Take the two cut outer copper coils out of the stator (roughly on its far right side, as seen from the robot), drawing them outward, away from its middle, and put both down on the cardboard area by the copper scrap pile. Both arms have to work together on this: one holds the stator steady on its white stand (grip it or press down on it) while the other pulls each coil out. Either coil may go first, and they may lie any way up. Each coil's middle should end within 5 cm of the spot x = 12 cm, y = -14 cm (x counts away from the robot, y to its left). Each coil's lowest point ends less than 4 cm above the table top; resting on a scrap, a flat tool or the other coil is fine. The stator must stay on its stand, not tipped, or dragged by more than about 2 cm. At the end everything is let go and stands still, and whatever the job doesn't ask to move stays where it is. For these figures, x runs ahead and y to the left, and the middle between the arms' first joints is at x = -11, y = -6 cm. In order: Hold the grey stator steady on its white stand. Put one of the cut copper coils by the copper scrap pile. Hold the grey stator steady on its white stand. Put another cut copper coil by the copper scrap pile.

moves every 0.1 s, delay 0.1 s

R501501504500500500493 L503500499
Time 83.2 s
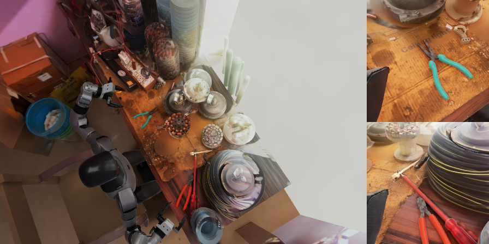C575 R489768220562530573575504434081e435782189 L418771353580559493496494400082e365762320

R502502508500500500493 L505501499500502500500
R504504519500500500489 L513502497500504499500
R505506529500499500492 L520503495500506499500
R507510542497496502489e528504510 L529504492500509498500e507492507
R508515551494493503492e528496506 L535506489500511499500e509490509
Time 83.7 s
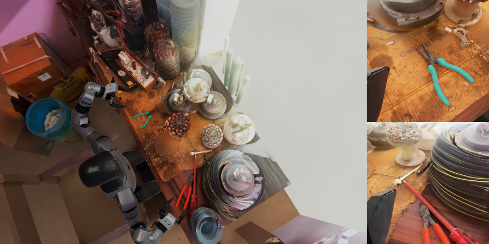C575 R492769227562529573575505434067e442784192 L422772352580559491493494400082e367762322

R507517563491487505489 L542506487500513497492
R508517568490484504492 L545506487500513496492
R507518570489483505489 L545508486499513497492
R508522569488484506492e540478516 L544509486499513497495
R508520569488484506489e540474520 L544509486499513497493
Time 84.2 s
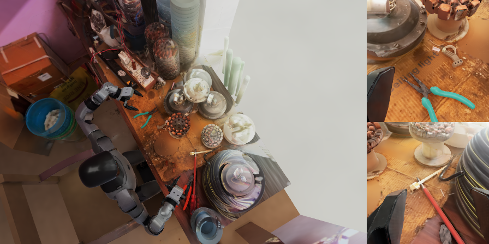C575 R496774254547541578586498449049e460781199 L441775347578558476473496404072e375757327

R509521568489485505492 L544510486499513497495
R509520568489486505489 L543510486498512497493
R511522566488487504492 L542510487498511496495
R510522565487487503489e528476552 L541509489497510494492
R511520564487487502492e521473554 L545503491497509490494
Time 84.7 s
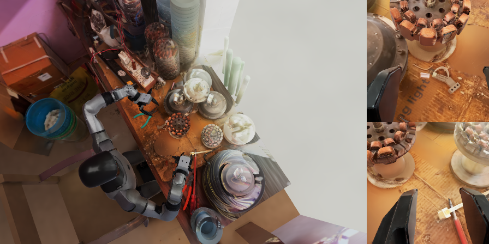C575 R499782286523557579596500473031e477772217 L459783339568560459452494412062e391743331

R509518560489488501493 L547492489499509487493
R508515557490489501500 L543480485504506484495
R509507533494494499500 L533469491507503484500
R509500513498498498500 L521471497506502488500e498507501
R505493503501500497500 L509484500503501494500e498506501
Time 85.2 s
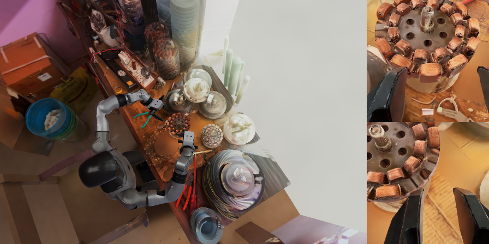C575 R501791308507569572599502489023e482763238 L472787333568554451443496418053e402748333

R502488505503499497500 L506485502502500495500
R502488504502499497500 L507483503502500494500
R501488505502499497500 L503489503501499497500
R501489504502500498500 L501494503
R501492503 L501496502
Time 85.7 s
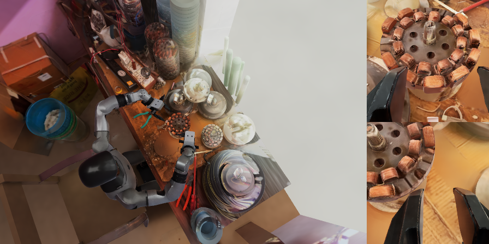C575 R502790308508569572599501489023e482762238 L474785333570553451443500418053e402750333

R499495502 L501496501
R499497501 L500498501
R499499501
hold
hold
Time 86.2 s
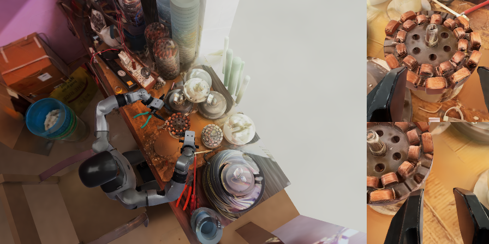C575 R502789308508568573599500489023e482762238 L474784333570552452443500418053e402749333

hold
L500500501e500500500
L499499502502500500500e500499500
L498498506503499500500e499497500
L496496508504499501500e497495499
L494496511505498501500e496495499
L492495515506497502500e495494499
L490495518507496502500e493493499
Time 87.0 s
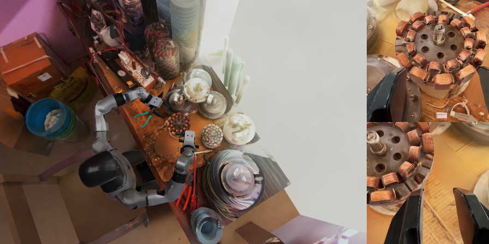C575 R502789309508568573599500489023e482762238 L473781336572553456445505416053e400748333

L489494520507495502500e492492498
L486493523507494502500e491492498
L483494524507493503500e489493498
L481495526507492503500e488494498
L479495527506491503500e487496498
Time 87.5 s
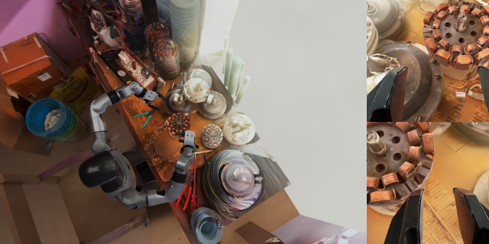C575 R502789309508568573599500489023e482762238 L468774346576557469453515413053e396744332

L478496526505491502500e487497498
L477497526503490502500e486499498
L476498525502490501500e487501498
L476501523501490501500e487503498
L477502521499491500500e488505499
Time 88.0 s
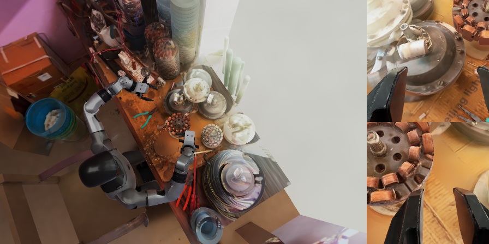C575 R502789309508568573599500489023e482762238 L457770358580557485467521408053e389744331

L481504517498492499500e490508500
L484506515497493498500e491511501
L487511511495495498500e493515502
L489520507492496500500e495519504
L491533504489497504500e498521504
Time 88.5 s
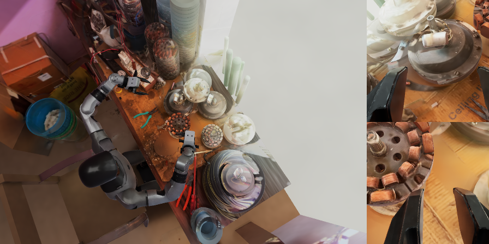C575 R502789309508568573599500489023e482762238 L451766365588547492480521404053e384748331

L494542500489499507500e502519504
L502534495490502505500e505516504
L508528491491504503500e508516505
L513524487492505503500e511515505
L516524484493507504500e513513505
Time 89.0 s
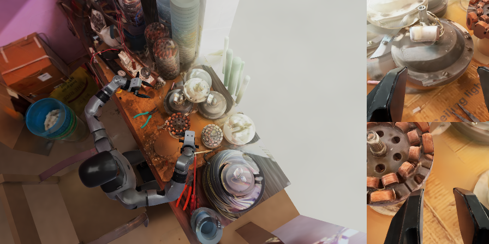C575 R502789309508568573599500489023e482762238 L453777364589543483479506402053e386758333

L520520480494509504500e516510505
L523517478495511504500e519508505
L523516476496511505500e520506505
L523513475498512505500e521504504
L522511474499512505500e521502503
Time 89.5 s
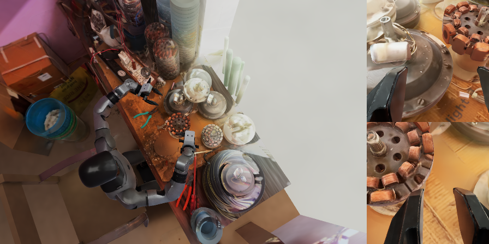C575 R502789309508568573599500489023e482762238 L465783354585541466464497407053e394763336

L522507474501513505500e521499503
L520506474502512505500e521497502
L518504475503512505500e519496501
L515504477504511505500e518495501
L513501479505510504500e516494500
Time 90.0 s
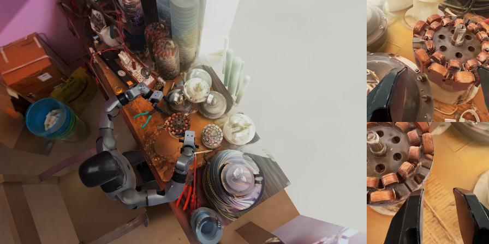C575 R502789309508568573599500489023e482762238 L476783341575543450446496416053e404764337

L511501483505509504500e514493500
L509500485505508504500e513493500
L507500488505506503500e510493499
L504501491504504503500e507494500
L503500494504503502500e505495500
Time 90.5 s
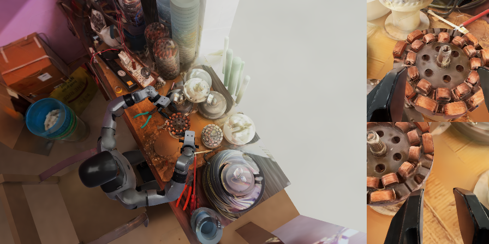C575 R502789309508568573599500489023e482762238 L482782333567548443436498423053e411762336

L501499496503503502500e503496500
L500499499502502501500e501497500
hold
L499499502
L499498501
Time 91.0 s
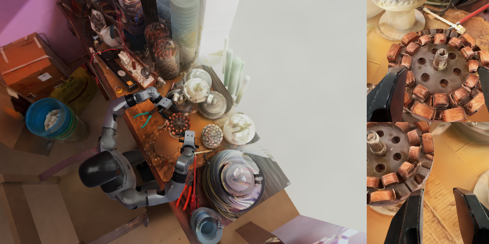C575 R502789309508568573599500489023e482762238 L483783331564550442434498425053e413761336

L499498501
L499499502
hold
hold
hold
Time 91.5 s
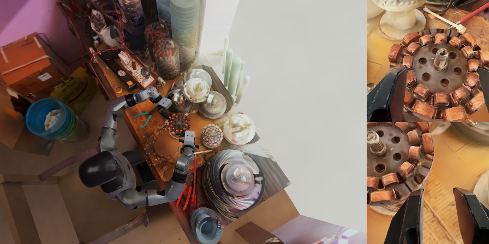C575 R502789309508568573599500489023e482761239 L483782332564551442434499425053e412761336

hold
R500500506499499500500 L503505497
R500500513 L506511493
R502502521498497500500 L510517488501500500490
R504505524497497501500 L513521485501500500490
R505507523496498500500 L513520485501500500486
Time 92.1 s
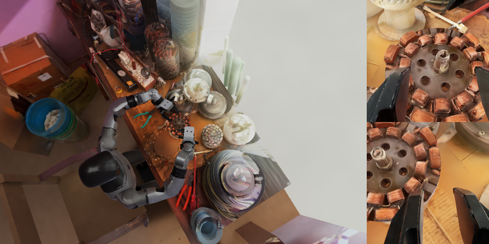C575 R501788315505569573600501493023e481759244 L485786329564551443434499425047e413762336

R506509518496500500500 L512518487500500500490
R505508511497500500500 L509512491500500500487
R505507506 L507509494500499500491
R505504501 L503506498500499500469
R503502500 L501504499500500501473
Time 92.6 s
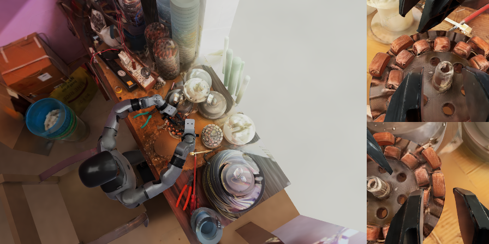C575 R502790322502571570600502495023e477756254 L489791325564551443433500426021e416765335

R502500499 L501502500500499500487
L501503500500499500487
L501502500500499500487
L500505501
L499507501
L499507502
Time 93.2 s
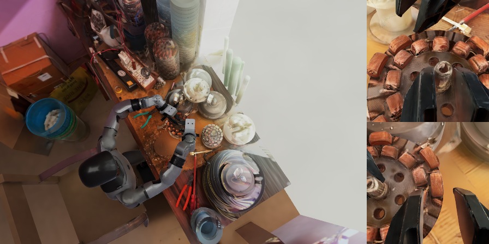C575 R502791322503571570600501495023e476756255 L489791324564551442433501426014e416765335

L499507501
L499507501
L499507501
L499507501
L499507501
L499507502
L499507501
R501504502 L499507501
R501507503 L499507501
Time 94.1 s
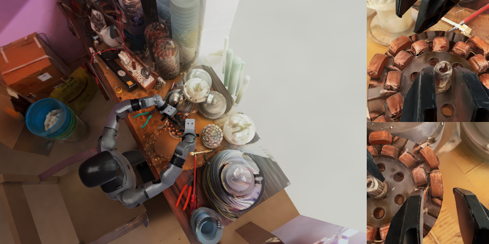C575 R502791322503571570600501495023e476756255 L489791324565550442433501426014e416766335

R502510504500501500500 L499507502
R500511504 L499506502
R500513502 L499507502
R500513501 L499507501
R500512500 L499506501
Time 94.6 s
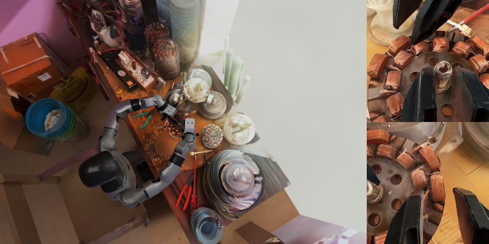C575 R502794324503571570600501495023e475757257 L489791324565550442433501426014e416766335

R500509500 L499506501
R500507499 L499507501
R500506499 L499507501
R499505500 L499507501
R499505500 L499507501
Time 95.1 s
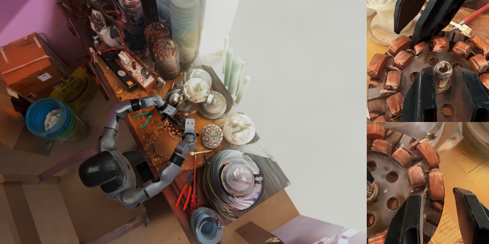C575 R502795324504571570600501494023e475758257 L489791324565550442433502426014e416766335

R499504500 L499507502
R499503500 L499507501
R499502499 L499507501
R500502500 L499506501
L499507502
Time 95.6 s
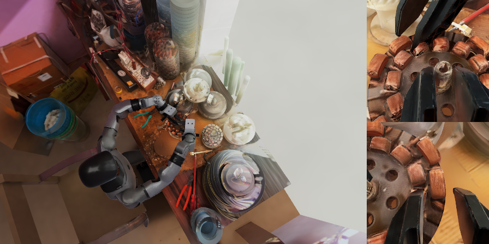C575 R502797324503571570600501494023e475758257 L489791324565550442433502426014e416766335

L499507501
L499507501
R500498500 L499506501
L499507501
L499507501
L499507502
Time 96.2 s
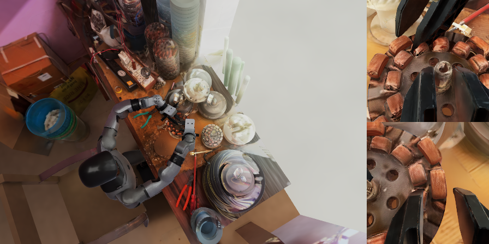C575 R502797324503571570600501495023e475758257 L489791324565550442433502426014e416766335

L499507502
R500500500500501500477 L499507502
R500500500500501500477 L499506501
R500499500500500500491 L499506501
R500500500500500501491 L499507501
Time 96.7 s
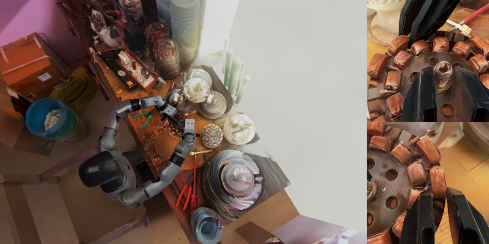C575 R502797324504572570600500494010e475758257 L489791324565550442433502426014e416766335

R500500500500500500491 L499507501
R502500501 L499506501
R502500501 L498507501
R507500500502502500491 L497507501
R509499501503504499491 L497507501
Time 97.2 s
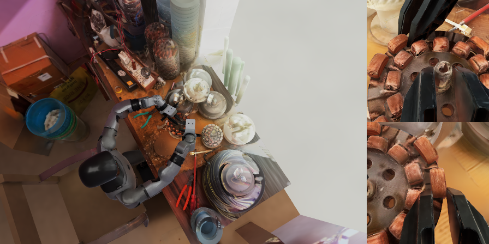C575 R503797324504571570600501493010e475758257 L489791324565550442433502426014e416766335

R511499501504505499491 L497507501
R513501500504506500491 L497507501500499503490
R510502500504505500491 L497507502499499503490
R507503500503504501491 L497507501499499503490
R503501501 L497506502499499503490
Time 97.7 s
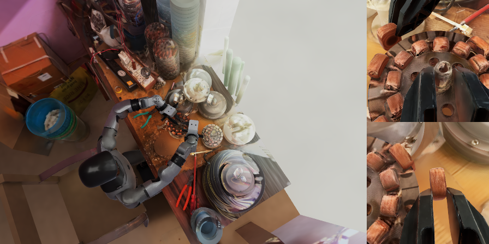C575 R508796324510568573599500486010e474758257 L489791324565550443433502426014e416766335

L498506501
L498506501
R498499501 L498505501
R498499501 L498505501
R498499502 L498506501
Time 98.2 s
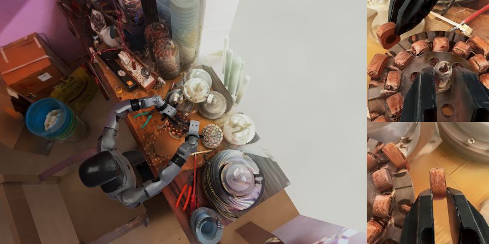C575 R508797324511567574599501485010e474759258 L489791324565550443433502426014e416766335

R500502499 L498506501
L498506501
L498505501
L498506500
L498506501
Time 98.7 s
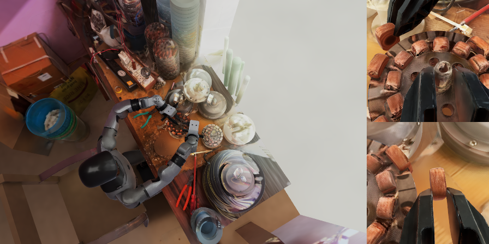C575 R508797324510567574599501485010e475759257 L489791324565550443433502426014e416766335

L498505500
R500500495 L498502500500500502519
R500500490 L499500501500500502519
R497499477 L500498501500500501514
R492498468 L502494500
R485497455500496500491 L501492499
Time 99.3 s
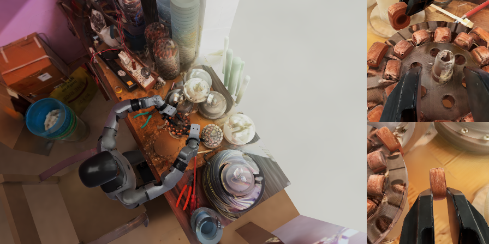C575 R510797317512568573599501483010e478762249 L488793325564552444434499424031e415766335

R476496450500493500491 L501491500
R470499446500492500491 L499487502
R463500447501491500491 L498483503
R460502448501491500491 L496479507508502502500
R459501449501491500491 L496476507516504505500
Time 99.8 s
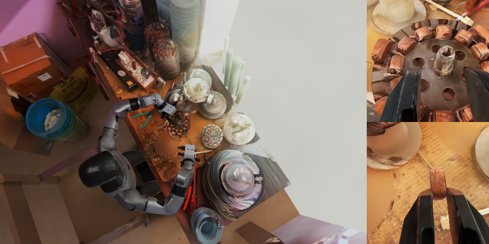C575 R501801290506571571599501490010e479767221 L487791327564554445435500424031e415764335

R457500452502491500491e472503446 L499480510523505508500
R456499453502492499491e465498447 L501486512524505511500
R458499458503492497491 L508493514524504511500
R463500461503493496491 L513499515524503512500
R470507472504494497491 L516505513524503511495
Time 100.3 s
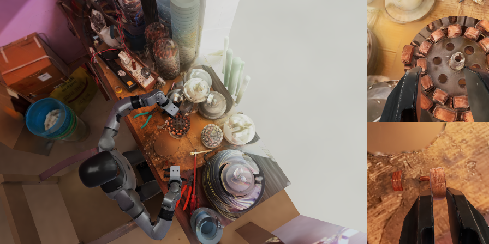C575 R481806265497573568600504500010e465767196 L489783331552576462428515432031e422754333

R480513480504495495491 L517506512525503511495
R491516490503497495491 L514507510523502509493
R497520493502498496491 L513505508520502508495
R500517497 L510503507515501506493
R501516495 L509501504511502504495
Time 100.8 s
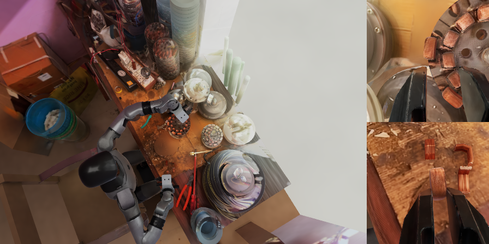C575 R473812258495570571600501506010e455765188 L496787333538592486422523442022e434750326

R501514496 L505499505506501501500
R501513497 L504497503504501500500
R501509497 L503496501
R500506497 L503496500
R502503499499501500515 L502494500
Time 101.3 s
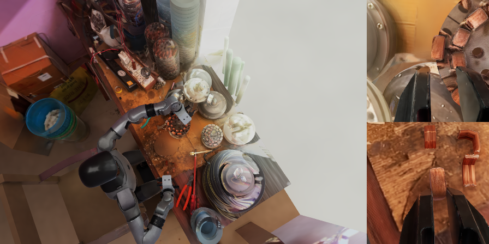C575 R473817258495571571600501506010e454768188 L498788335535593492421525444019e438750322

R503502501499501500515 L502494499
R503503499499501500511 L502494499
R501504497 L502494500
R500503497 L501496499
R500502497 L501498500
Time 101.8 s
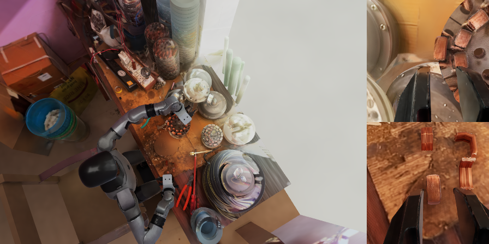C575 R474817258495571571600500506023e455769189 L498787334535593493421526445019e438750322

R500502497
R500502497
R501501498
hold
hold
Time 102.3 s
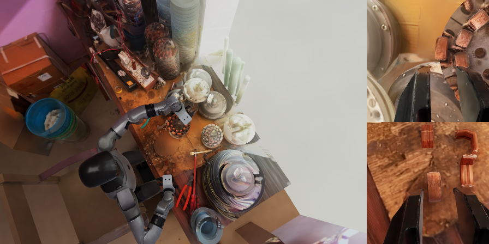C575 R473818258496571570600501506024e455769189 L498787334535593493420526445019e439750322

hold
hold
hold
R500495500
R500489500
R499475504501501500500
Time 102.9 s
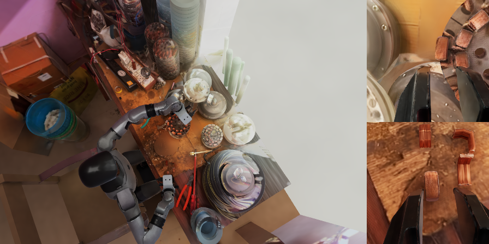C575 R474817258496571570600500505024e455768189 L498787334535593493420526445019e439750322

R499463508502502500500
R500452522508506500500
R501447533513510499500
R502452546516513499500
R501462552516513500500
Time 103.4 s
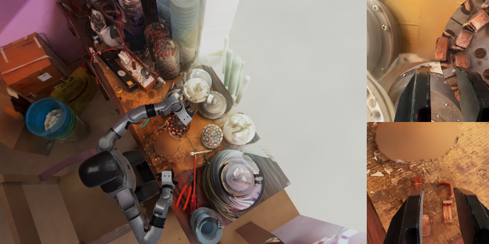C575 R476798267505562578600496496024e459765191 L498787334535593493420526445019e439750322

R500476557514513501500
R501488556512513502500
R505495557511513501500
R510497557511514500500
R516501555511514498505 L500501499
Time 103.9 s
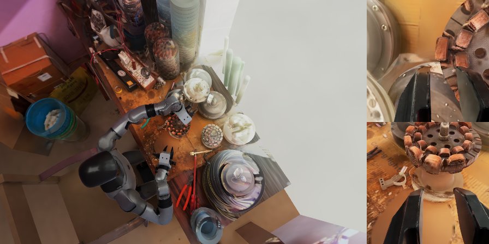C575 R477785295521538590597500477024e471779212 L498787334535593493420526445019e439750322

R520504552511514496505e491525550 L501503499
R521509545506510496500e492515541 L502506499
R521510541502505496500 L504509500500499499500
R518510534500502496500 L504511501
R513509531 L503510501
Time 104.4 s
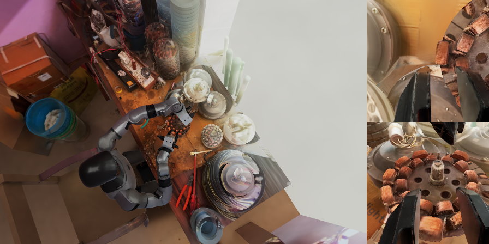C575 R484789316535528589593502463028e470787233 L499788334536593493421527445019e439750321

R510505525 L502507500
R508503521 L501506501
R504500515 L501504501
R502498511 L500503501
R499494508501498498472 L500503501
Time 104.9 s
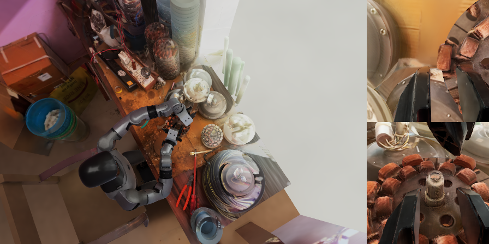C575 R489794325537529588592501461028e469786240 L500790334536593493421527445019e440752321

R497493506501498498472 L499502500
R499492504501499497487 L499502501
R499492503501499497487
R498492504501499497487
R498494503
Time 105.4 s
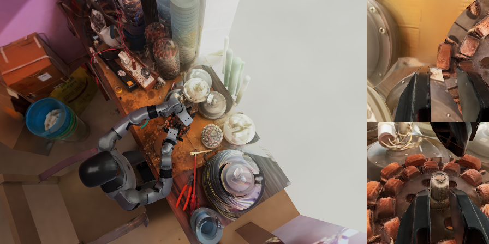C575 R488794326535529589593502463014e469786241 L500791334536593493421527445019e440752321

R498497502
R498498501
R498498501
R499498501
R499498501
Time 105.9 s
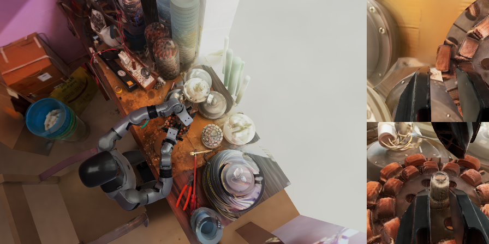C575 R488794326536528589593500463014e469786241 L500791334536593493421527445019e440752321

R499498501
R499498501
R499498501
R499498501
R500498501
R500498500
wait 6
R499500501 L501502499
R499501501 L502504499
R500503500 L503506500
R501505500 L503507501
R500506500 L503507502
R501506500 L503506502
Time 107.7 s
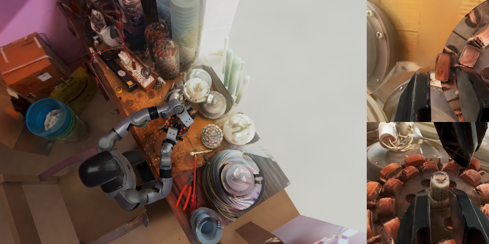C575 R488794326536527589593500463014e469786240 L501793333536593493421526445019e441753319

R501506499 L502504503
R501506499 L501503503
R500506499 L499502502
R500506499 L499501502
R500506499
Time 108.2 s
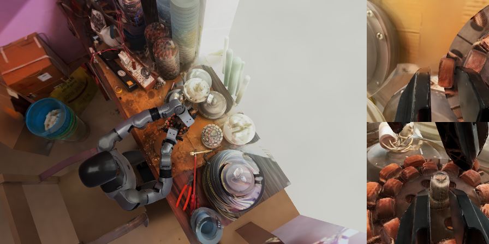C575 R488794326536526590593499463014e469786240 L502795334537593493421527445019e443754317

R500506499
R500506499
R500505499
R500505499
R500505499
R500505499 L499501501
R500505499 L499502501
R500505499 L499502501
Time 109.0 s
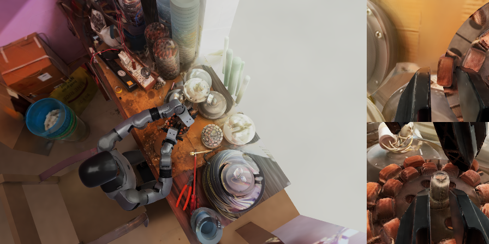C575 R488794326536526590593500463014e469786240 L502795334536593493421527445019e443754317

R500505499 L499502501
R500505499 L500502501500499500481
R500505499 L500501501500499500481
R500505499 L501501502500498499490
R500505499 L501501501500499499490
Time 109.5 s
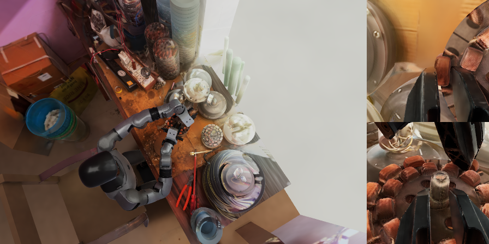C575 R488794326536526590593500463014e469786240 L501795334536593493421526445011e443754318

R500505499 L500501501500499500490
R500504498 L502501502501499499490
R499504498 L503501503501499498490
R498504497 L506501504502499495490
R497504497 L508501505503498494490
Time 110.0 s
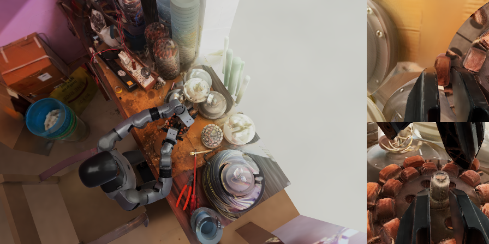C575 R488794326536526590593500463014e469786241 L502795335538592495422529444011e442754318

R497503498 L508499503502499494490
R498503499 L510497502502499493490
R498503499 L508498501501500495490
R498503499 L506497500501500496490
R498503499 L503497500
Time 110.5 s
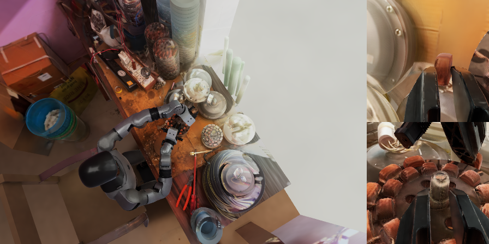C575 R488794326537526589593500462014e469787240 L506796337546589500427538444011e442756319

R498502499 L501498500
R498502499 L500498498
R498502499 L500498498
R499502499 L500498498
R499502499 L500498498
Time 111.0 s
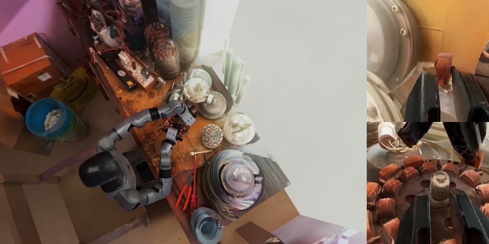C575 R488794326537526589593499462014e469787240 L506796338547588501428540444011e442756319

R499502499 L500499498
R499502499
R499502499
R499502499
R499501500500499501522
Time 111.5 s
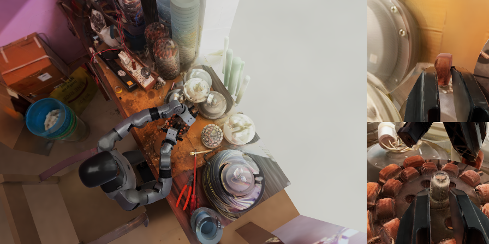C575 R488794326537526589593499462014e469787240 L506796337547588500427539444011e442756319

R499500500500499501522
R499498500500499501516
R498496500
R496493494499500501500
R495491489
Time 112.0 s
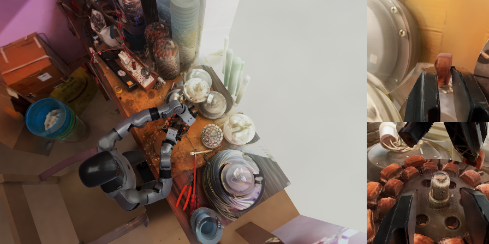C575 R488794325536527589593500463033e469787239 L506796337547588500427539444011e442756319

R491484472500503500500 L501498497
R489477459501505500500 L502497495
R487470441502505500500 L504495488500501500490
R488461431504506500500 L506494483500501501490
R494462423504506500500 L507492472500505502490
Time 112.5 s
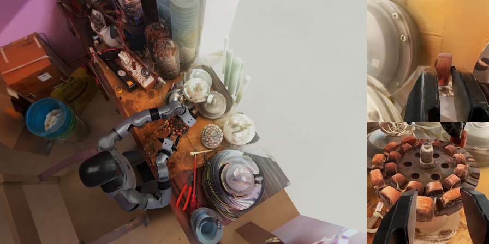C575 R484790307541532586591499458034e468787226 L507794335548588500427540444011e442755318

R499465421504505500500e483487432 L506491466499508504490
R506469419504506499500e467478423 L501492459499511506490
R509468420505506498500 L497494451499513507490
R513466421505506496500 L486499446499514508490
R516462422506506494500 L478503438499517509490
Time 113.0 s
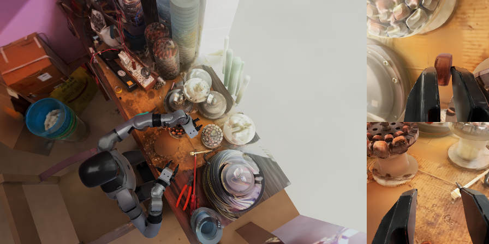C575 R484784269546537580586503449034e454780195 L509790317541591492417534456011e444752315

R519464424505507492500 L469509437499518509490
R520469426502508492500 L464513440499518509490
R517476437500507494500 L460517444498518508490
R514482446500507496500 L457521447498518508490
R511487462500505496500 L456522451497517508490
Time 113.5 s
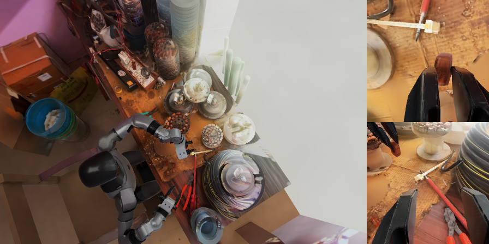C575 R488774239552533578583503444034e430775185 L495794290526595482404523482011e443752316

R509490473500504496500 L457521453497516508490
R507492486500503497500 L461522459497514507490
R505494491500503497500 L465523466498511505490
R504495495500502498500 L475526478498506503490
R504496496 L482530486
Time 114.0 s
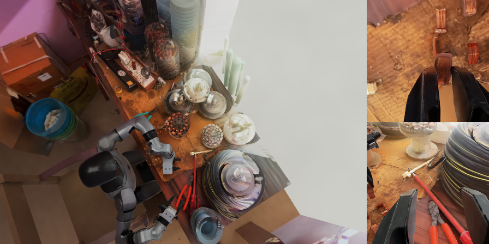C575 R490772232555533577581502441034e428774185 L478804273511596476401512503011e444757315

R504496496 L491528493
R503496496 L495524496
R503496497 L500516498
R502497498 L501511499
R501499499 L502510499
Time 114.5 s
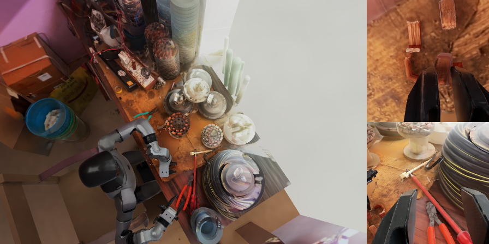C575 R490772231556532576580501440034e428774185 L474815270509596475401511505011e444764314

L502512500
L502509499
L501505499
L501502499499500499514
L501501499499500499512
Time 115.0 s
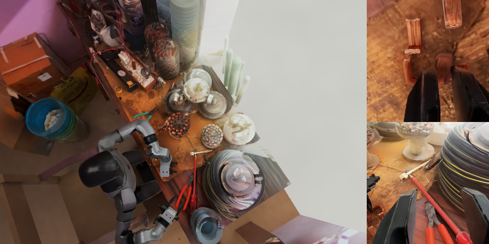C575 R491771231556532576580501440034e428774184 L475818270509596476401511505011e444766314

L501501499499499500509
hold
hold
hold
hold
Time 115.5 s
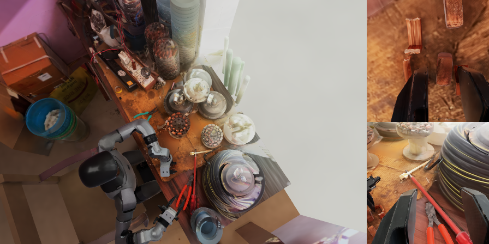C575 R491771231556532576580501440034e428774184 L475818270510596475401511504022e444766314

hold
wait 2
L500493501
L499485501
L498472504
L496464506
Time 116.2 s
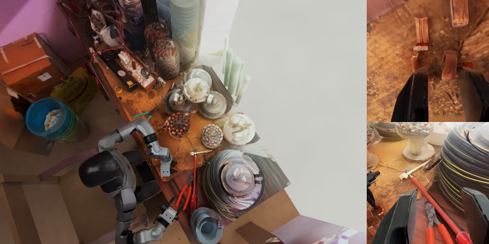C575 R491771231556532576580501440034e428774184 L476815271512596475401513504022e444764315

L495461510
L493463512
L493472511
L494481507
L495490503
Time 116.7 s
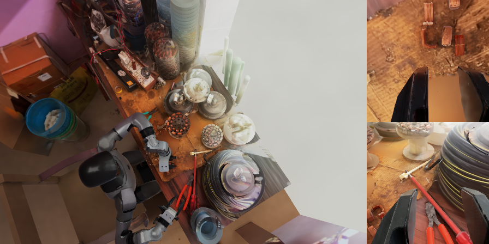C575 R491771231556532576580501440034e428774184 L475800276512596476401513503022e442755319

L497495501
L498498499
L499498499
L499498499
L499499499
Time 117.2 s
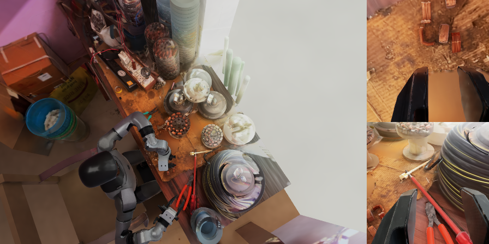C575 R491771231556532576580501440034e428774185 L475798277511596475401512504022e441754320

L499499500
hold
hold
hold
hold
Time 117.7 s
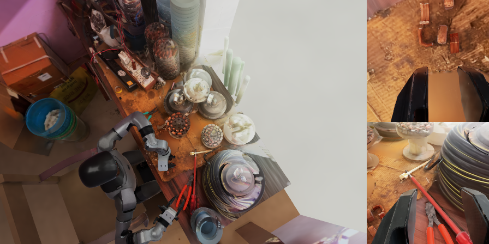C575 R491771231556532576580501440034e428774185 L474798276511596475401512504022e441753320

hold
hold
hold
hold
hold
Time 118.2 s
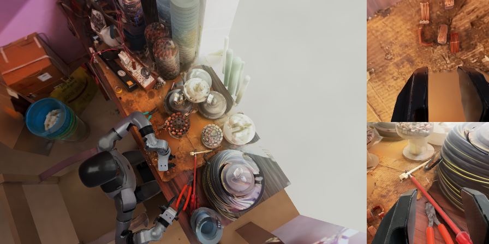C575 R491771231556532576580501440034e428774185 L474798277511596475401512504022e441753320

hold
hold
hold
hold
hold
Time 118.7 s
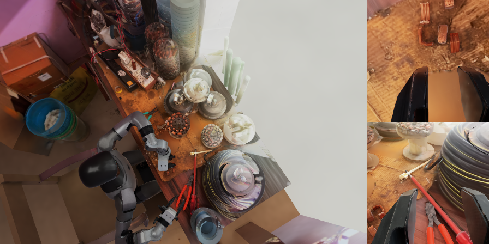C575 R491771231556532576580501440034e428774185 L474798277511596475401512504022e441753320

done
